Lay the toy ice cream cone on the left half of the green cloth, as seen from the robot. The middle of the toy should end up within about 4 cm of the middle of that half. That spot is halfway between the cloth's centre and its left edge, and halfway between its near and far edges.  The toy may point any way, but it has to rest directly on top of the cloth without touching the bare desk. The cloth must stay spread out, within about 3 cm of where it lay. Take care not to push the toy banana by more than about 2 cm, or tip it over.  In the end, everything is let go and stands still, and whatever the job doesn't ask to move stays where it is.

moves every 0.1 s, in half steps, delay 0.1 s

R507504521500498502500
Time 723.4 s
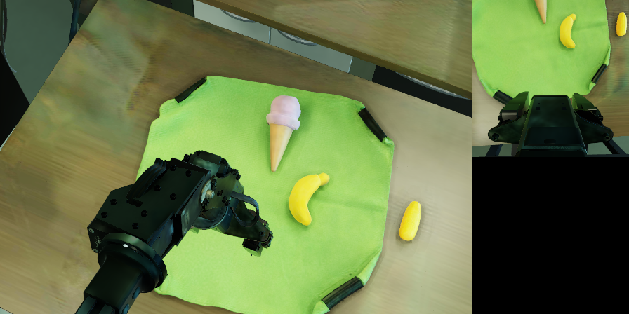C565 R497656304518598512409512539056

R520500547502494500500
R534510587500488504500
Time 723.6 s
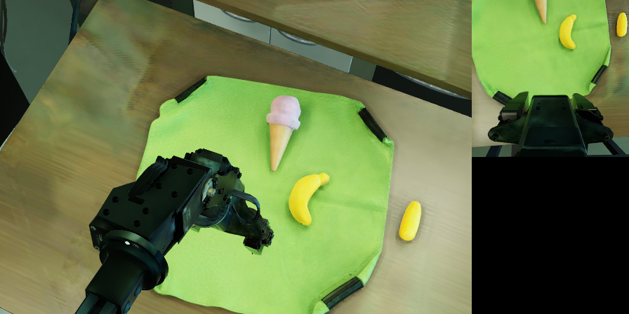C565 R498656306518598511408512538056

R542516616499484506500
R547524625497484508500
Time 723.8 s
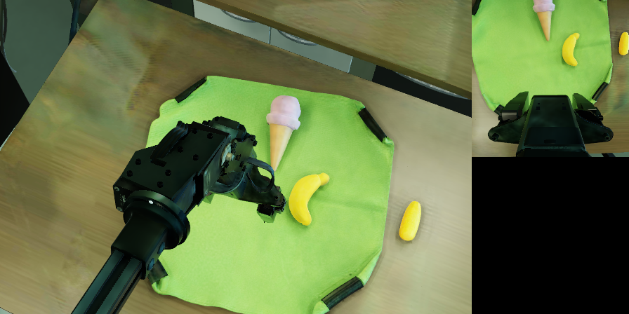C565 R501657316516598513407510534056

R547530623495486507500
R546536619495486507500
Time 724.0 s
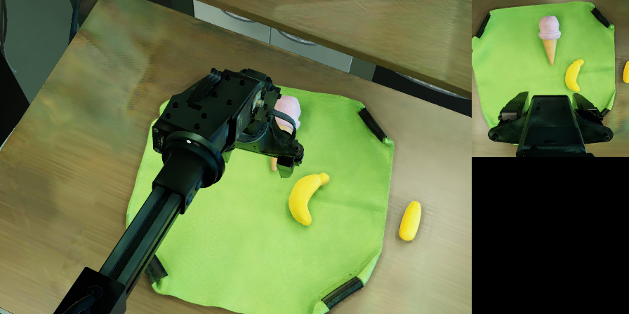C565 R506660331511599512404507528056

R544542614497486508500
R533542579499490506500
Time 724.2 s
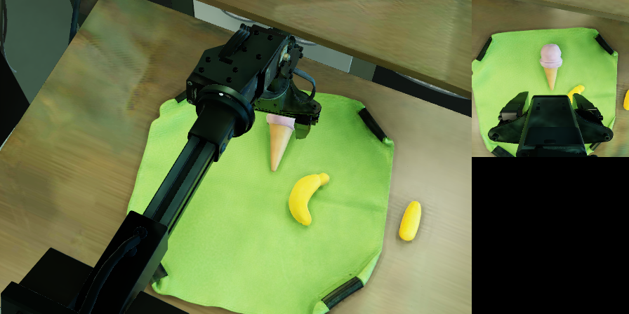C565 R509663340508599511403506524056

R521540545500492502500
R512520518
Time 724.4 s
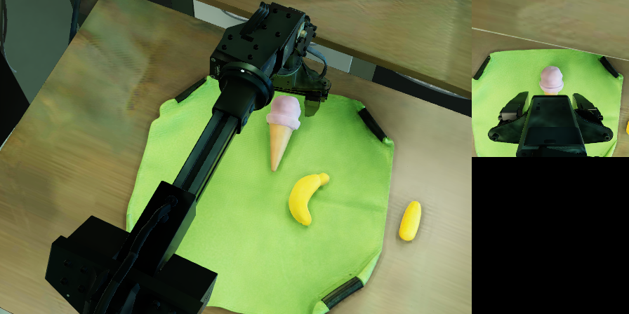C565 R512668347506599510402504521056

R507500507
R506492503
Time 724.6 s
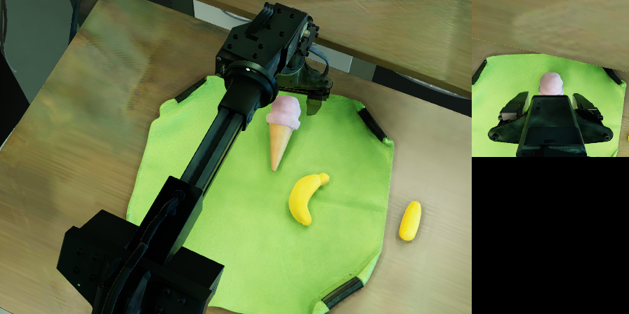C565 R512670348505599510402503520056

R504492500
R504490500
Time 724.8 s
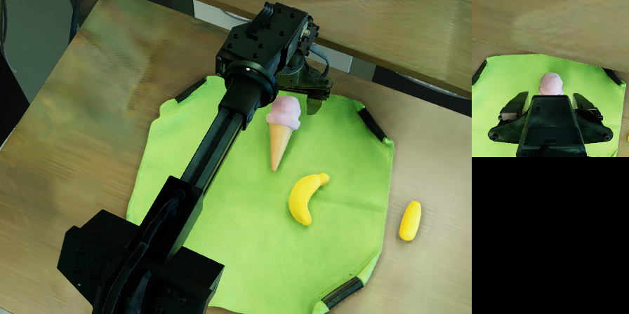C565 R512670348506599510402504520056

R504494500
R502494500
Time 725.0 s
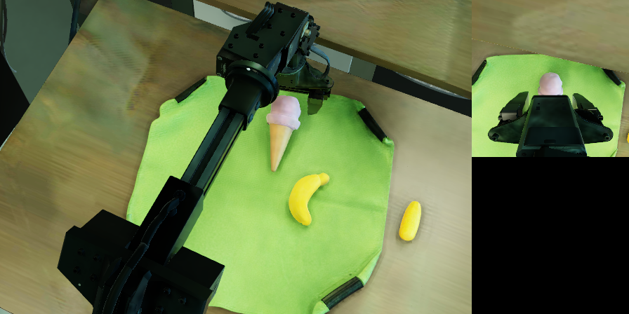C565 R513670348506599510402504519056

R502496500
hold
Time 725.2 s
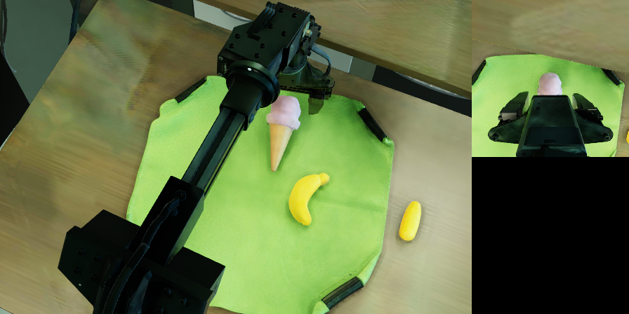C565 R513669348506599510402504520056

hold
hold
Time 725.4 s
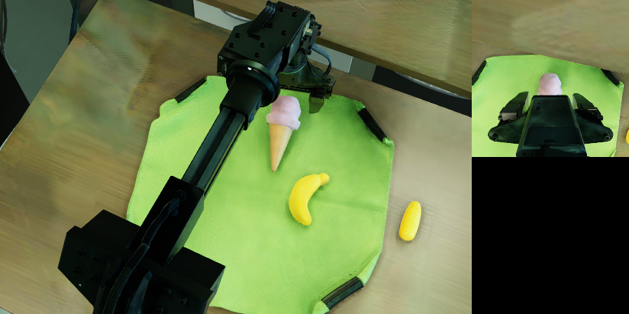C565 R513669348506599510402504520056

hold
R500520498
R500542496500502502500
R500556498
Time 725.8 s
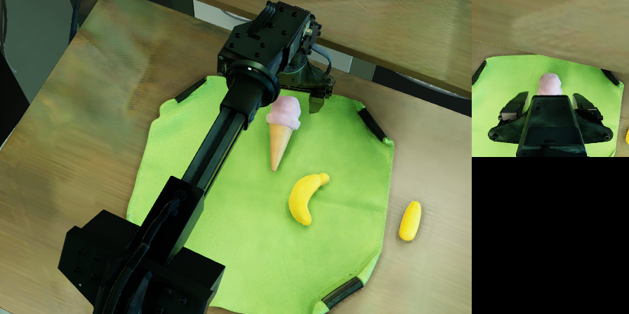C565 R513670348506599511402504519056

R500562500
R500556500
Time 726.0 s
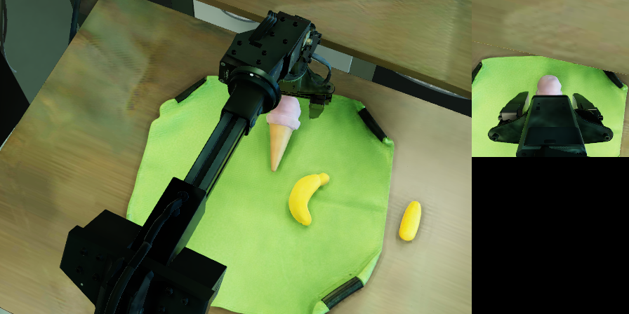C565 R513674348506599512402504520056

R498546500
R498526500
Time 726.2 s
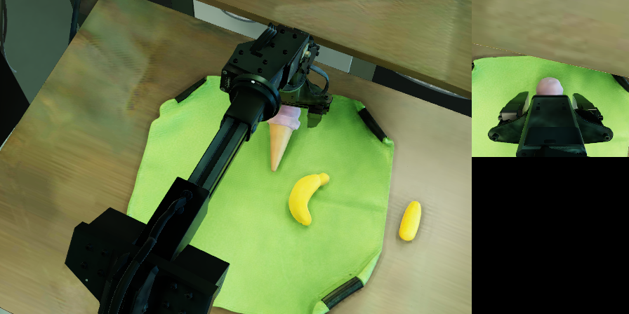C565 R513679348506599511402503520056

R498514500
R500508502
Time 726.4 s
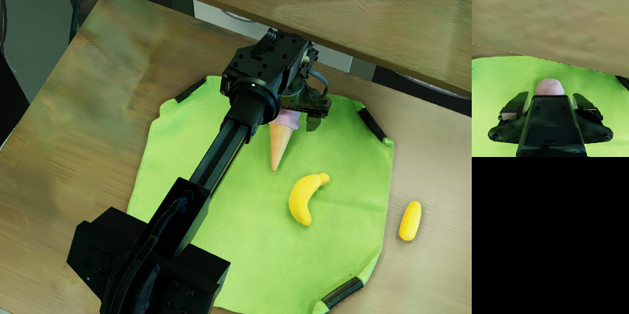C565 R513680348505599510402503520056

R500506502
R500508502
R500506502
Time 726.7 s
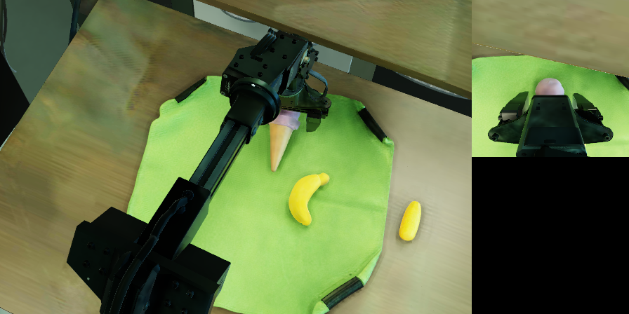C565 R513680348505599511402503520056

R500506502
R500504500
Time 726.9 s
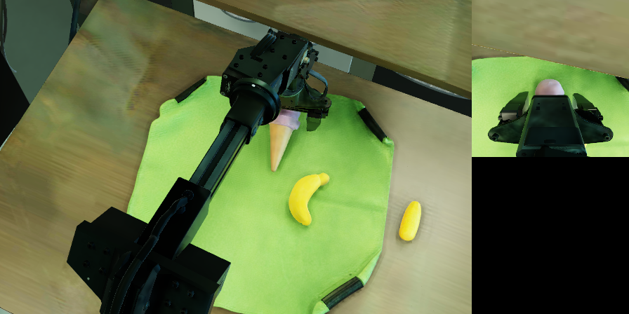C565 R513681348506599511402503520056

hold
hold
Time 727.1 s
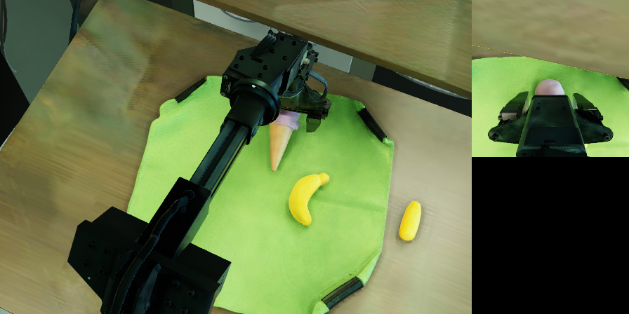C565 R513681348506599511402503520056

hold
R500502500500500498494
R500500500500500500494
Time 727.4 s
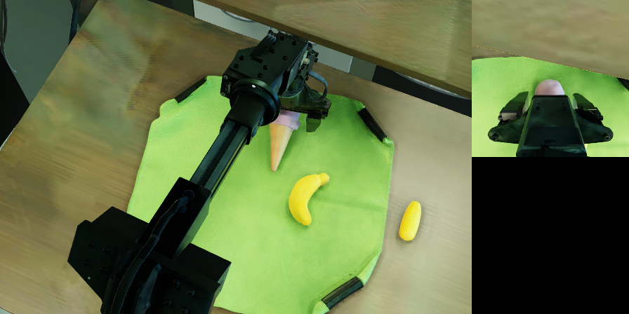C565 R513681348506599511402503520055

R500498500498500500488
R498498500498500500488
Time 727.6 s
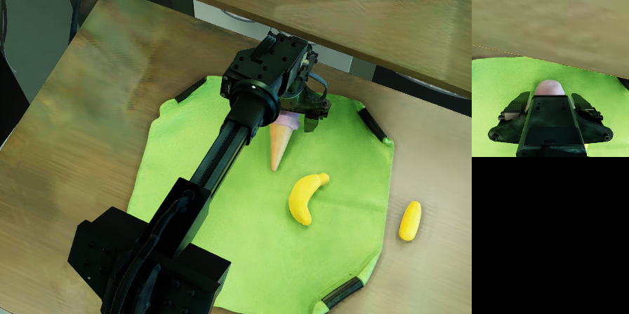C565 R513681348506599511402503520050

R500502500500500500488
R500502500500500500488
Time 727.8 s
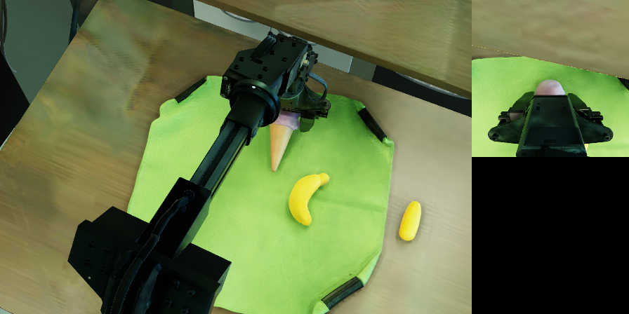C565 R513681348506599511402503520041

R500498500500500500488
R500498498498500500488
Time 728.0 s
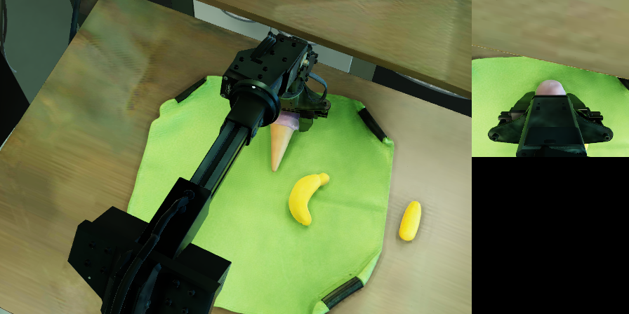C565 R513681348506599511402503520039

R500500500500500500494
R500500500500500498494
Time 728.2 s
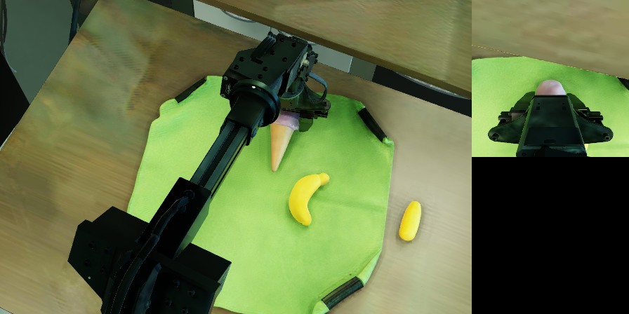C565 R513681348506599511402503520039

R500482500500500500494
R500464498500498500504
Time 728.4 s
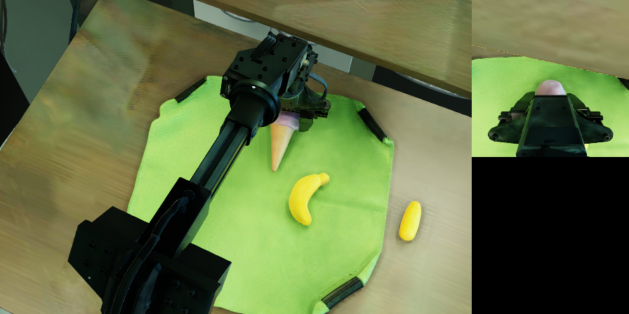C565 R513681348506599511402503520039

R481440490
R464424479
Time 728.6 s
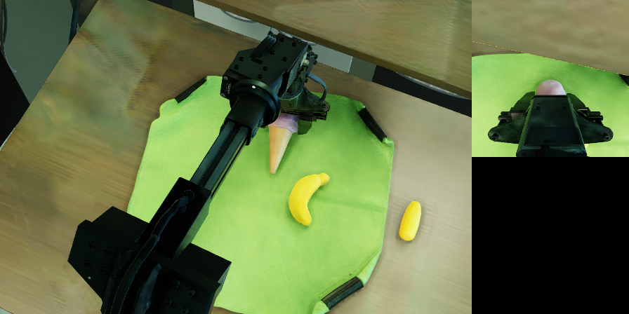C565 R513680347504600509402503520039

R437432468
R415460457
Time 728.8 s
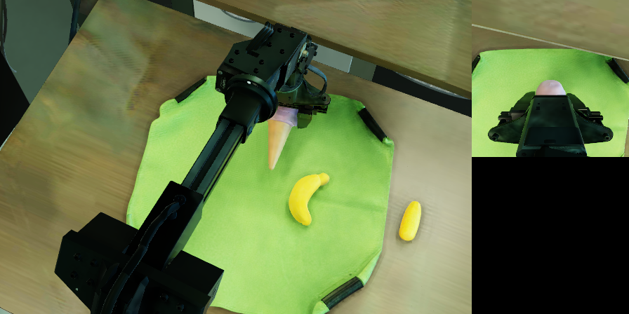C565 R510671343505599510402503521039

R401492455
R404502460
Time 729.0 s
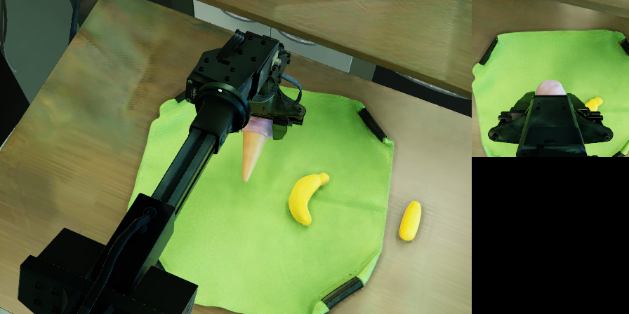C565 R502671339504600508402502521039

R435510474
R462514485
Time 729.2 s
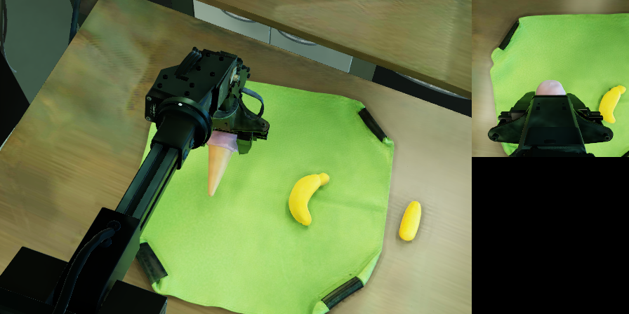C565 R494672336503600509402501520039

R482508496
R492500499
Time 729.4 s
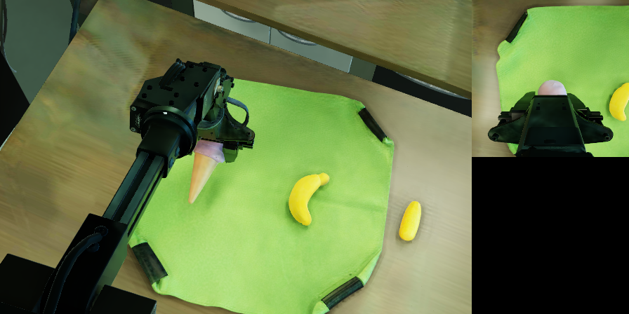C565 R491674334503600509402501520037

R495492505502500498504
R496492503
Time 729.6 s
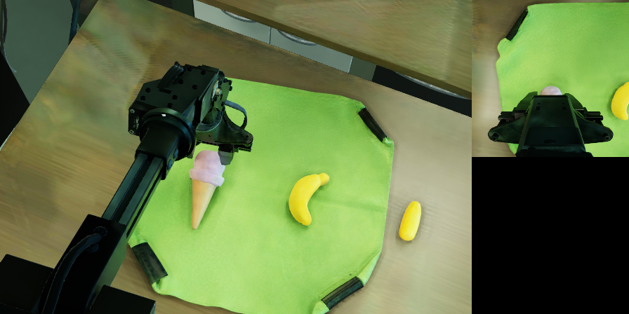C565 R491675334503600508402501520033

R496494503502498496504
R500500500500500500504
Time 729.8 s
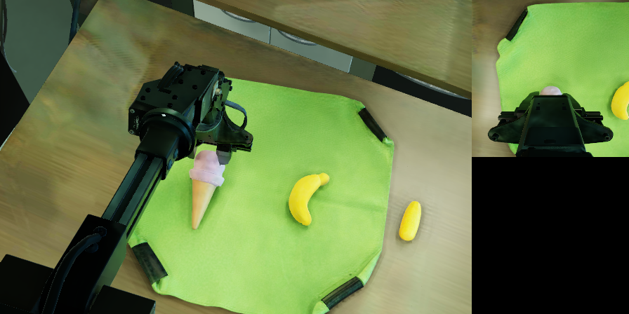C565 R491675334503600508402501521029

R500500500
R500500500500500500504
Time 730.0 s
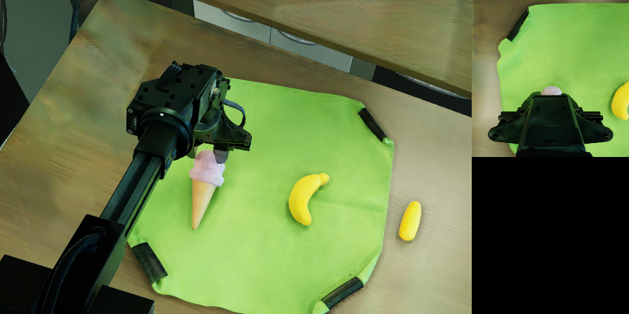C565 R491674334503600509402502520025

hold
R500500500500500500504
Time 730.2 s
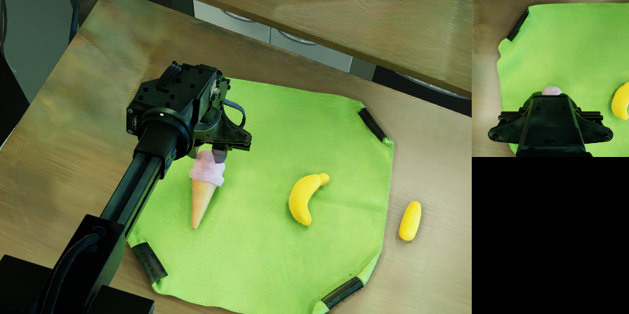C565 R491674334503600509402502520021

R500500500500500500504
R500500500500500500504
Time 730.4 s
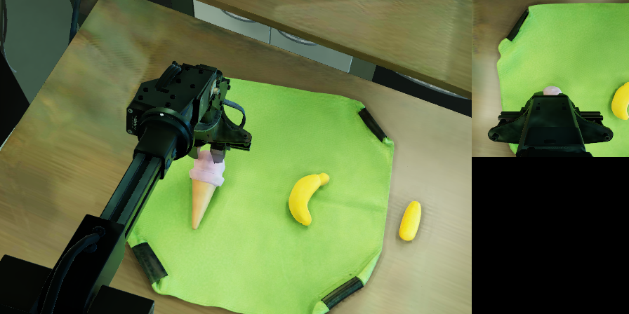C565 R491674334503600509402502520017

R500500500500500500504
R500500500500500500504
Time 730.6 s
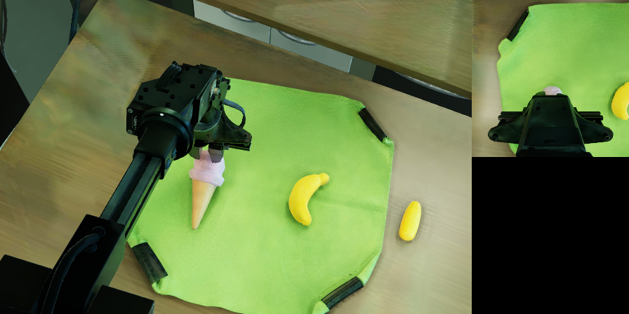C565 R491674334503600509402502520013

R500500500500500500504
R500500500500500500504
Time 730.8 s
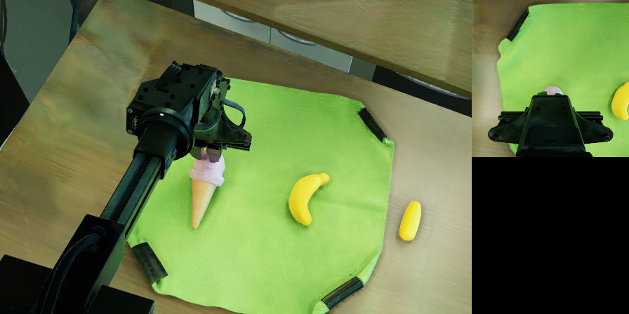C565 R491674334503600509402502520009

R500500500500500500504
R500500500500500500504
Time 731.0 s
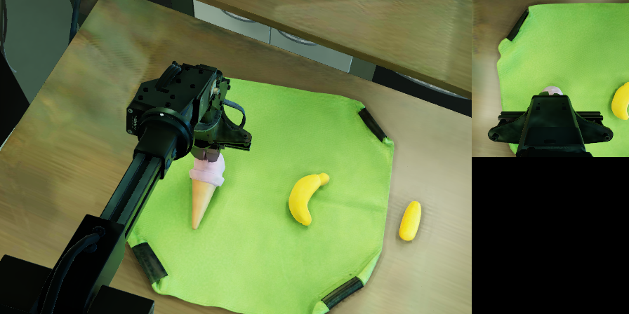C565 R491674334503600509402502520005

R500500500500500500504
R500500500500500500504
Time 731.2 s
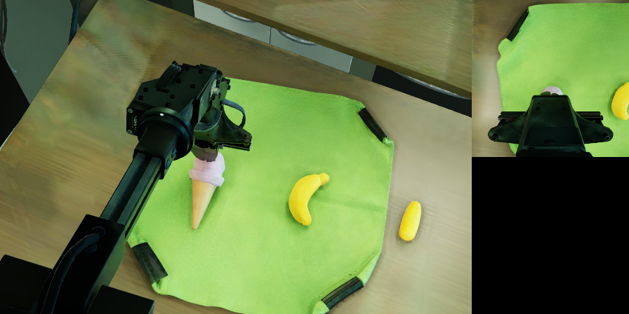C565 R491674334503600509402502520001

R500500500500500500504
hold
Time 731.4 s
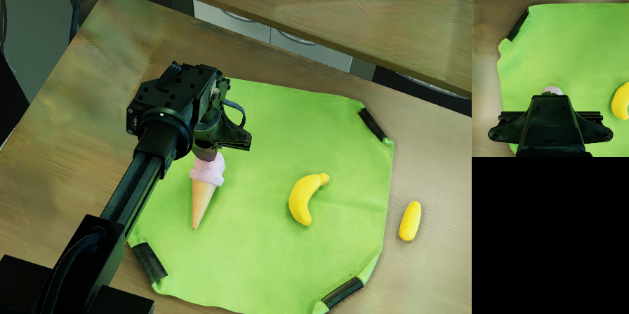C565 R491674334503600509402502520000

R500492498500500500540
R500486498500500500540
R499484492496502501540
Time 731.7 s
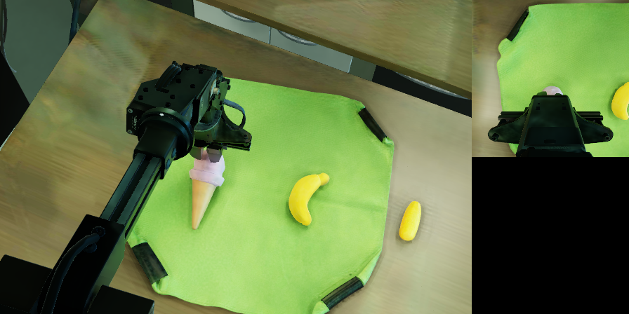C565 R491674334503600509402502520021

R500484486492502503525
R500490482489502505512
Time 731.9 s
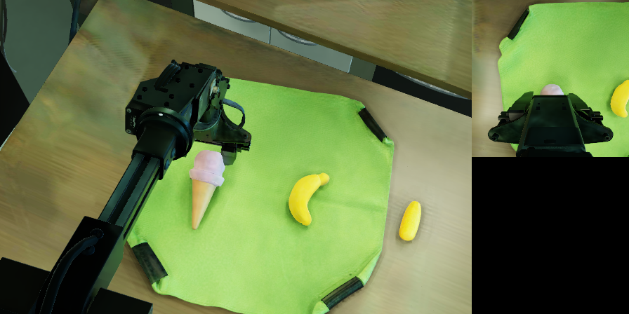C565 R491673333503600507402501520048

R500496480489502505500
R500500482491502505500
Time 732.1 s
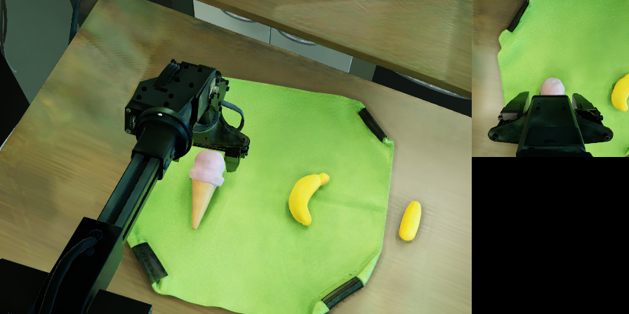C565 R490673331501600502402501520055

R498502484491502505500
R499506488494502503500
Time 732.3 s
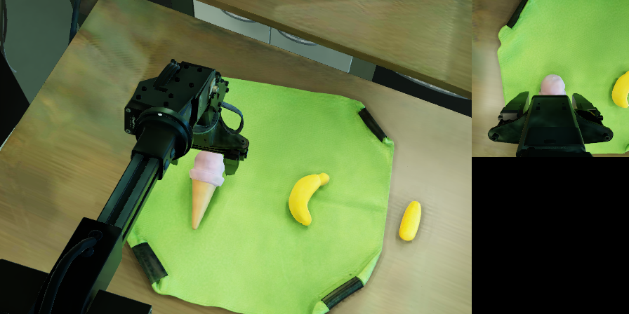C565 R490673331501600501402501520055

R503510490
R503524494
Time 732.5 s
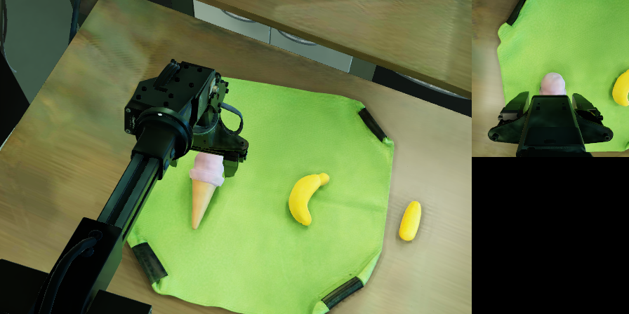C565 R490673330501600500402501520055

R504538497
R504546497
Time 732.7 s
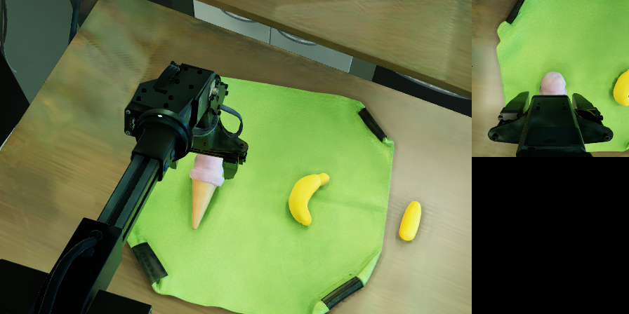C565 R489674330501600500402501520055

R504548497
R505542495
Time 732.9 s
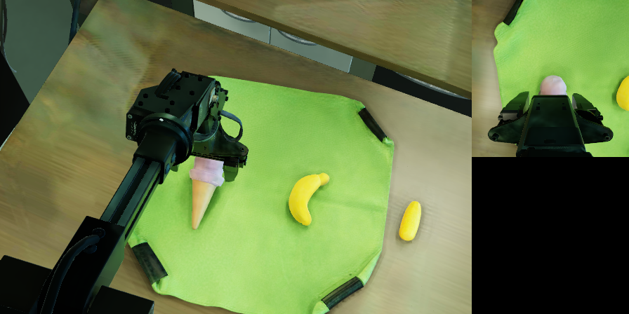C565 R490679330501600501402501520055

R505530495
R502518496
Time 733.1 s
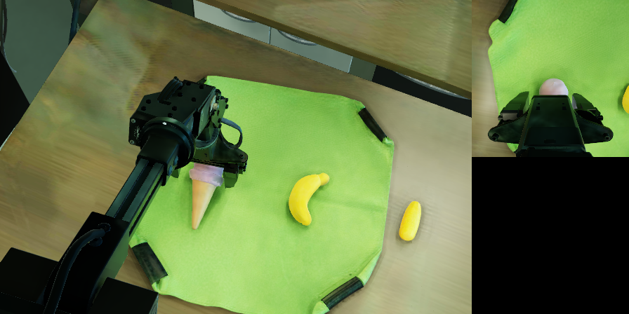C565 R489681330501600500402501520055

R504510497
R504506497
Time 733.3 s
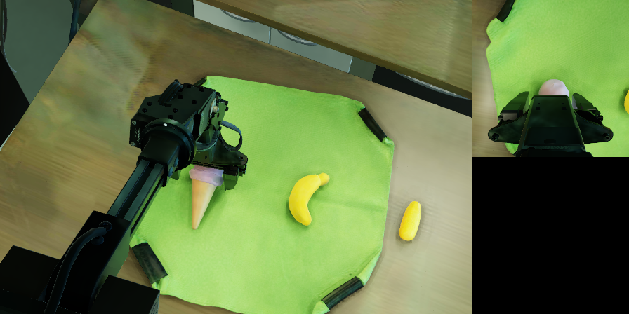C565 R489682330501600500402501520055

R504506499
R504506497
R504506497
R504504499
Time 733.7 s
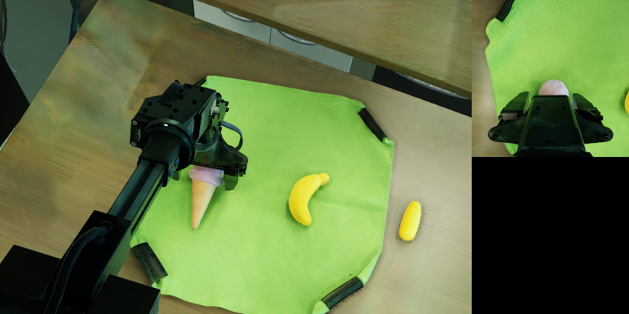C565 R490682330501600500402501520055

hold
hold
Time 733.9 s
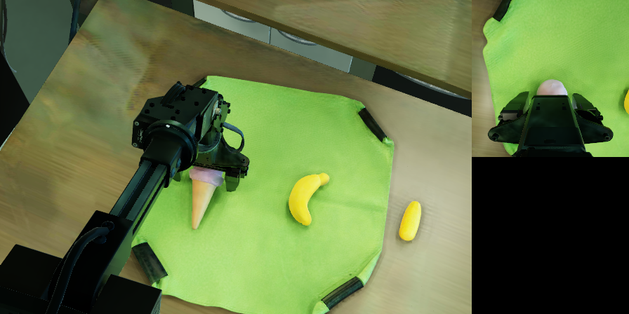C565 R490682330501600500402501521055

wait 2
R500500500500500500494
R500500500500500500494
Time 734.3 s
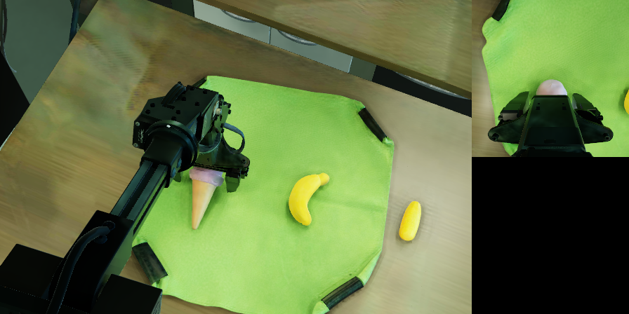C565 R490683330501600500402501521054

R500500500500500500488
R500500500500500500488
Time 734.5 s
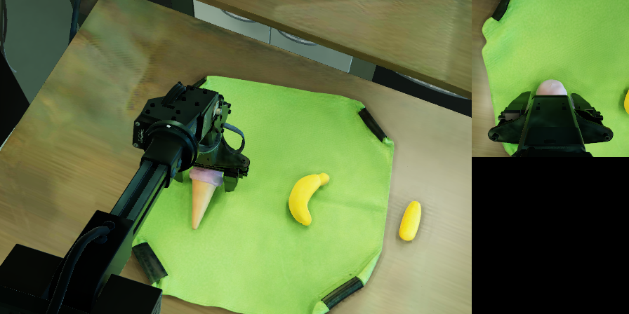C565 R490683330501600500402501521049

R500500500500500500488
R500500500500500500488
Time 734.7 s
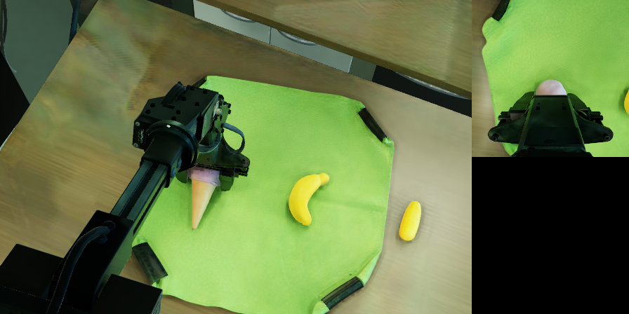C565 R490683330501600500402501521040

R500500500500500500488
R500500500500500500488
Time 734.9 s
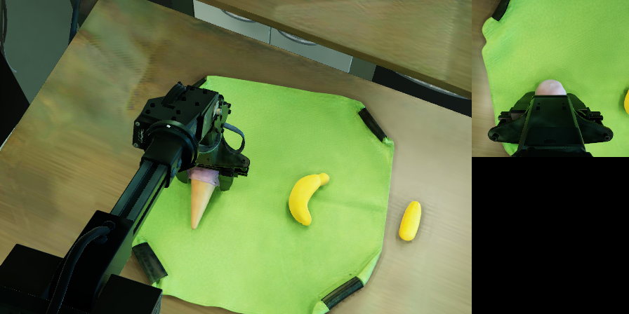C565 R490683330501600500402501521040

R500500500500500500494
R500500500500500500494
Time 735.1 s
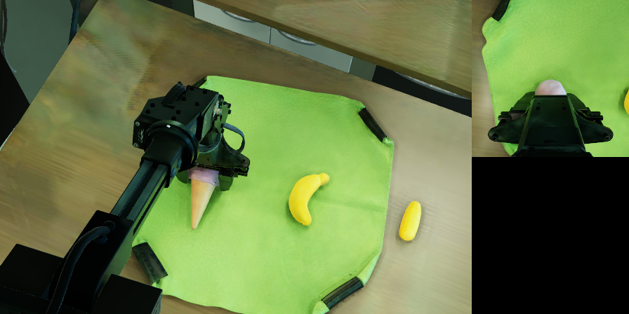C565 R490683330501600500402501521040

R500486500500500500494
R500472502500500500504
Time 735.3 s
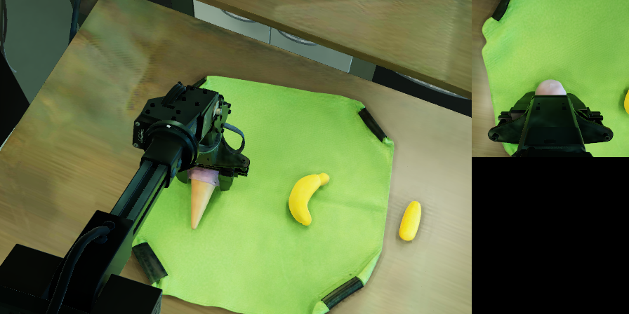C565 R490683330501600500402501521040

R499464512
R498462520
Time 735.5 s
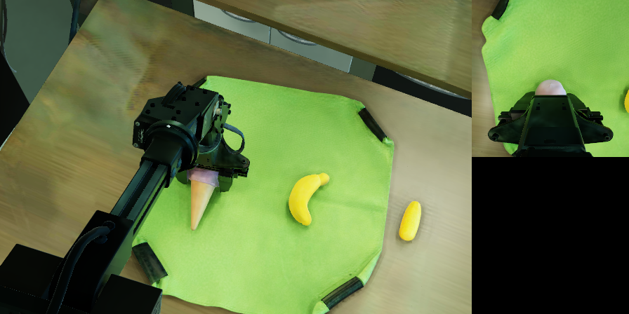C565 R490682329500600498402501521040

R496468530
R494478532
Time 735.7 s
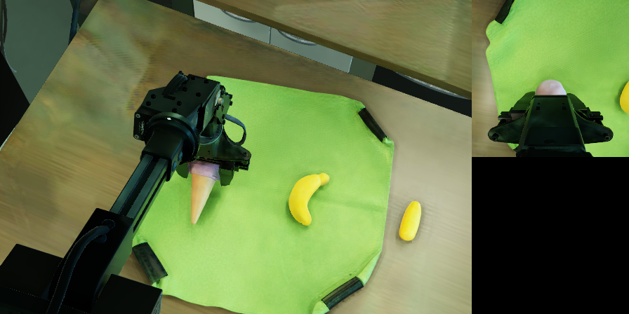C565 R490679331500600498402501521040

R494488517
R493498505
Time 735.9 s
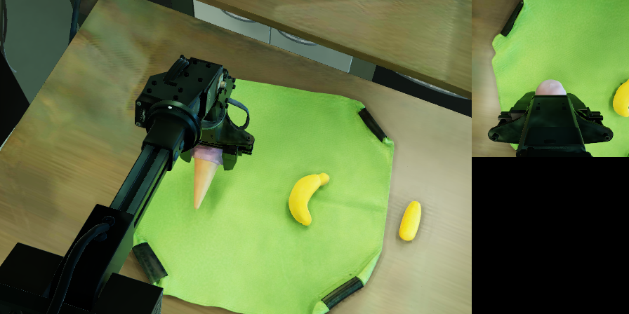C565 R491676334501600500402501522040

R492498501
R492498501
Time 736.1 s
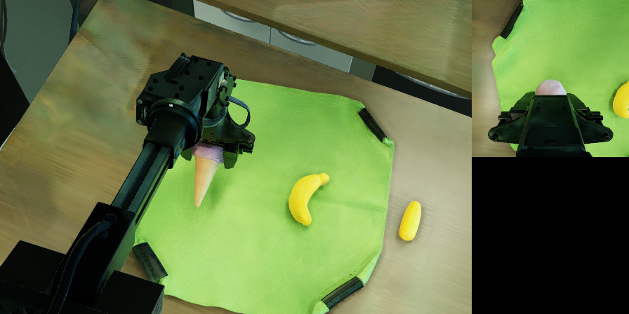C565 R491676334501600500402501522040

R492498499
R494498501
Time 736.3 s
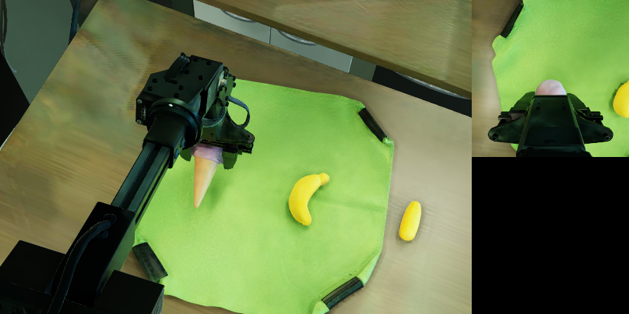C565 R491676334501600499402501522040

R496498501
hold
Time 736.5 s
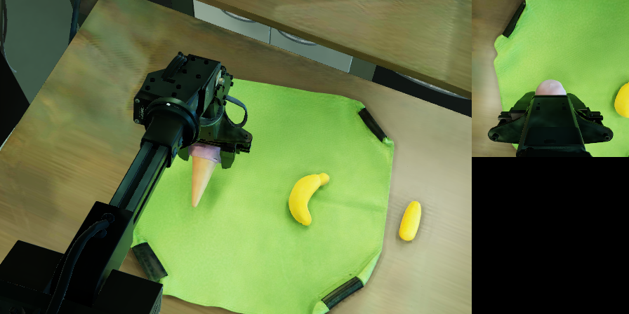C565 R491676334500600499402501522040

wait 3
R500516500
R500532500
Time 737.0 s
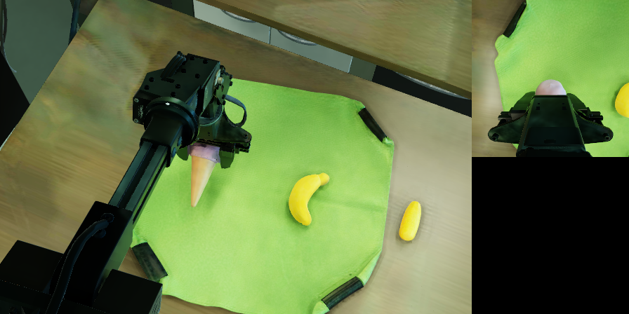C565 R490676334500600499402501522040

R500536500
R502534502
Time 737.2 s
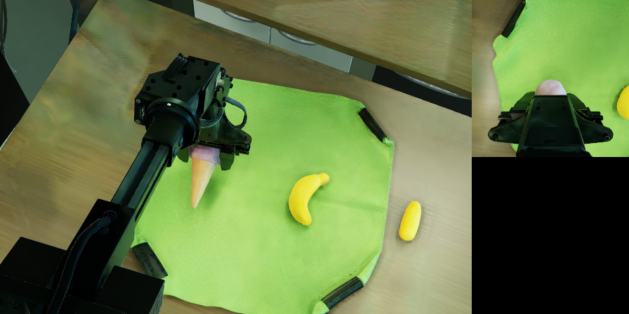C565 R491679334500600499402501522040

R500526502
R500520500
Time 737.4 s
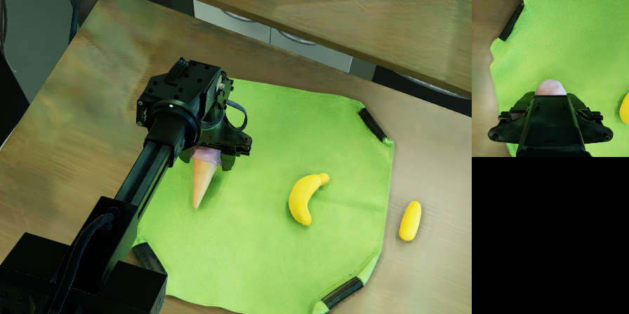C565 R491681335501600499402501522040

R500512500
R500506502
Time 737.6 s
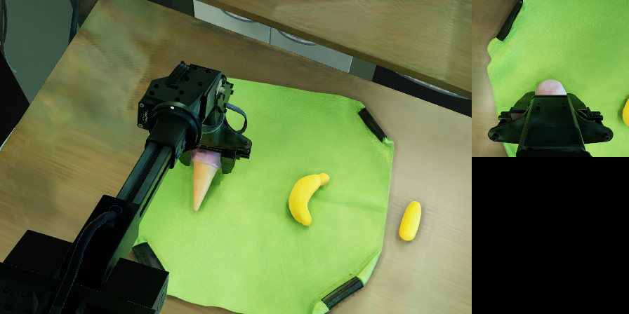C565 R491682335500600499402501522040

R500504500
hold
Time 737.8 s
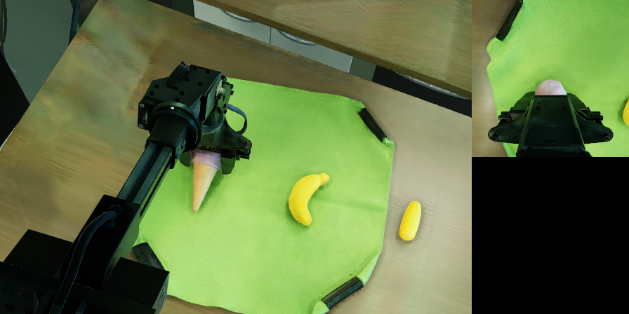C565 R491682335500600499402501522040

R500504500
R502504502
hold
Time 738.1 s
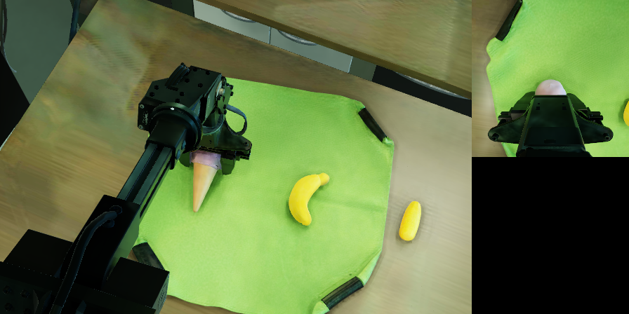C565 R491683335501600499402501522040

hold
hold
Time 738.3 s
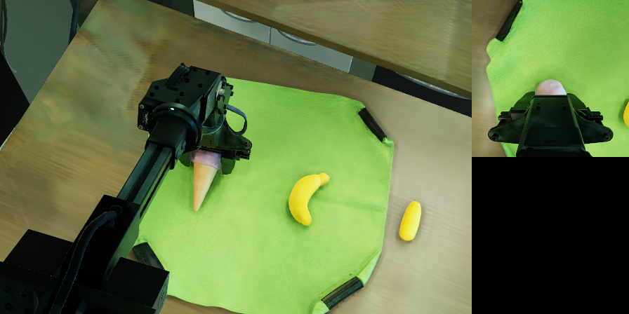C565 R491683335501600500402501522040

hold
R500502500500500500517
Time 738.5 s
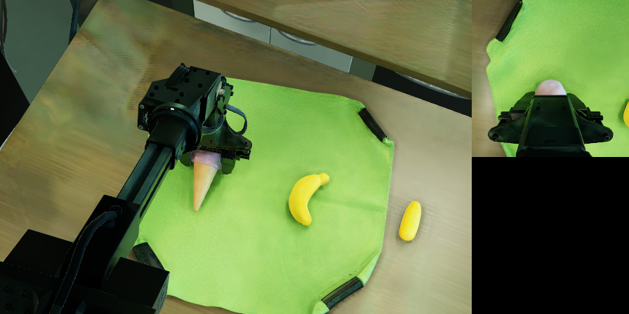C565 R491683335501600500402501522040

R500500500500500500517
R500498498500500502512
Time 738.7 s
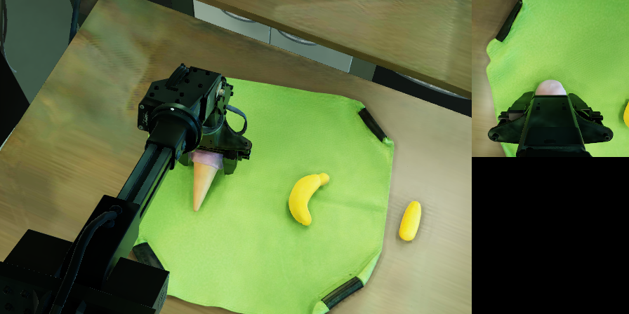C565 R491683335501600500402501522049

hold
R500478500
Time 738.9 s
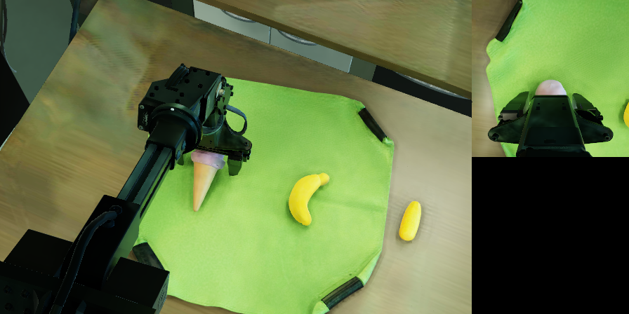C565 R491683335501600500402501522055

R500456500
R500422500
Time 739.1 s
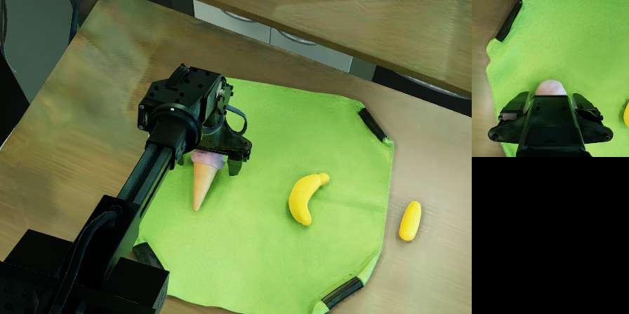C565 R490683334500600499402501522055

R500396500
R501420506
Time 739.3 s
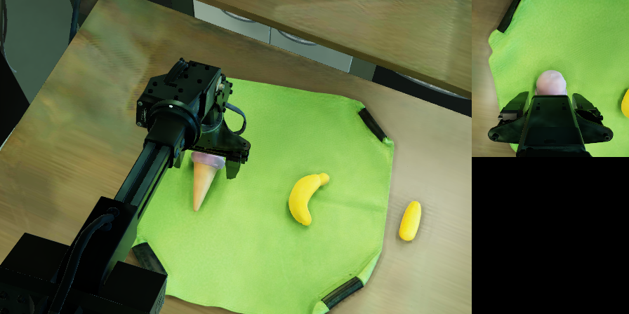C565 R490677333499600495402500522055

R501462504
R500488500
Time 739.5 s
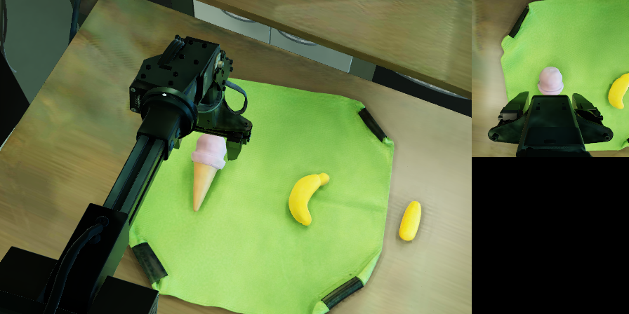C565 R490670334500600499403500522055

R500492498
R500492500
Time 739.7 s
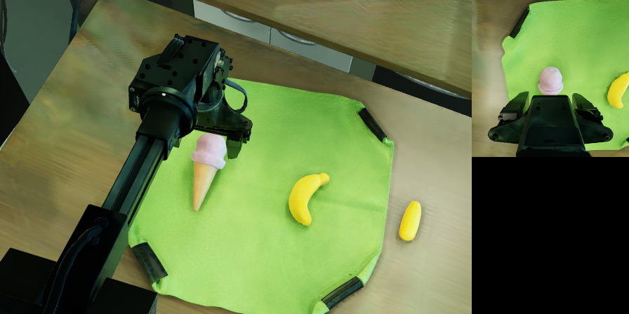C565 R490669334500600499403500522055

R500492498
R500494500
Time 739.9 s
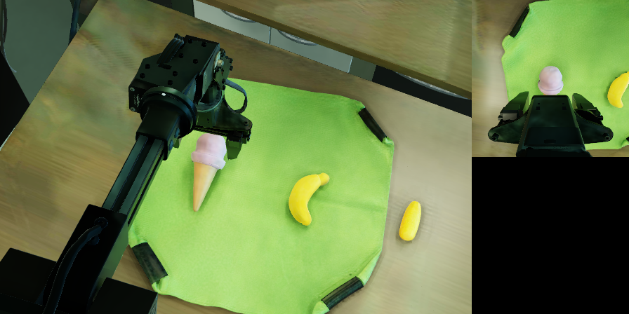C565 R490669334500600499403500522055

hold
hold
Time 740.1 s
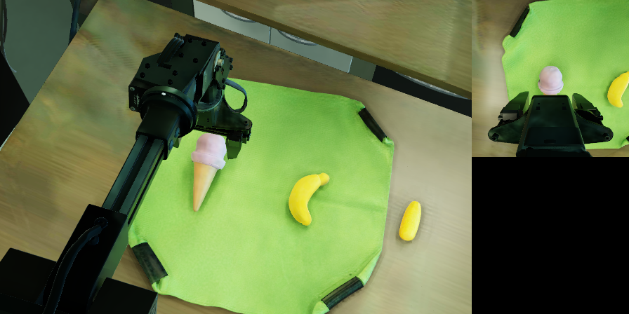C565 R490669334500600499403500522055

hold
hold
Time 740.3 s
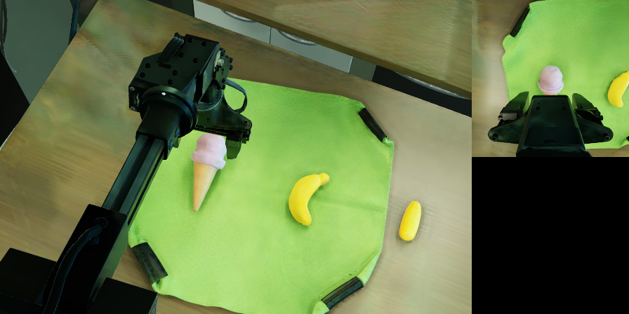C565 R490669334500600498403500522055

hold
hold
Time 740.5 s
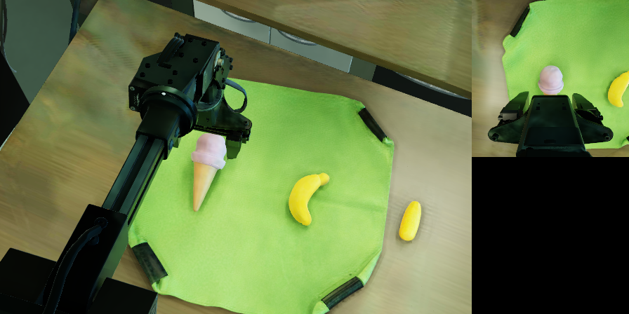C565 R490669334500600498403500522055

hold
hold
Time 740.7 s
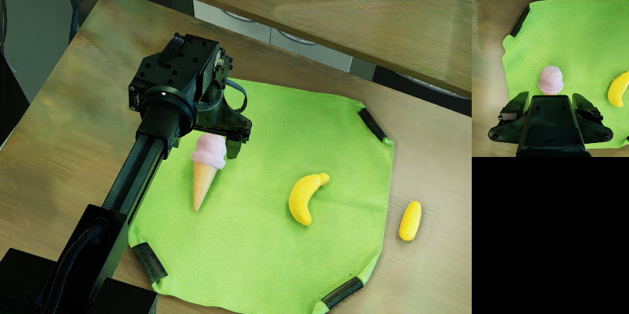C565 R490669334500600498403500522055

hold
hold
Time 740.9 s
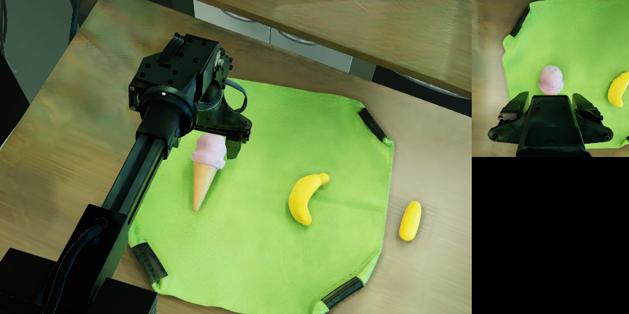C565 R490669334500600498403500522055

hold
hold
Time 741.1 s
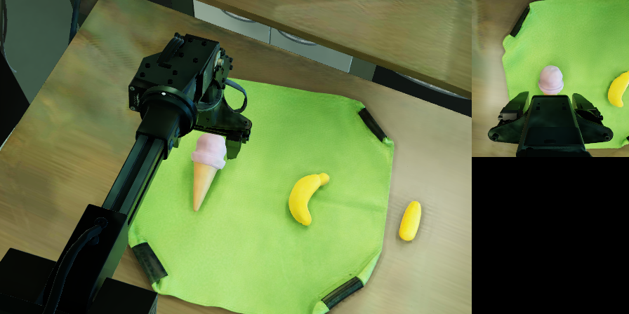C565 R490669334500600498403500522055

hold
hold
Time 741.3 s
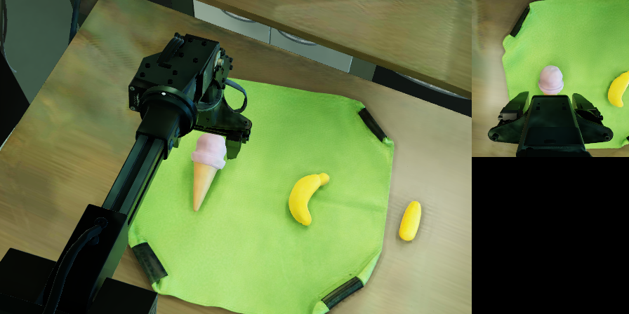C565 R490669334500600498403500522055

done
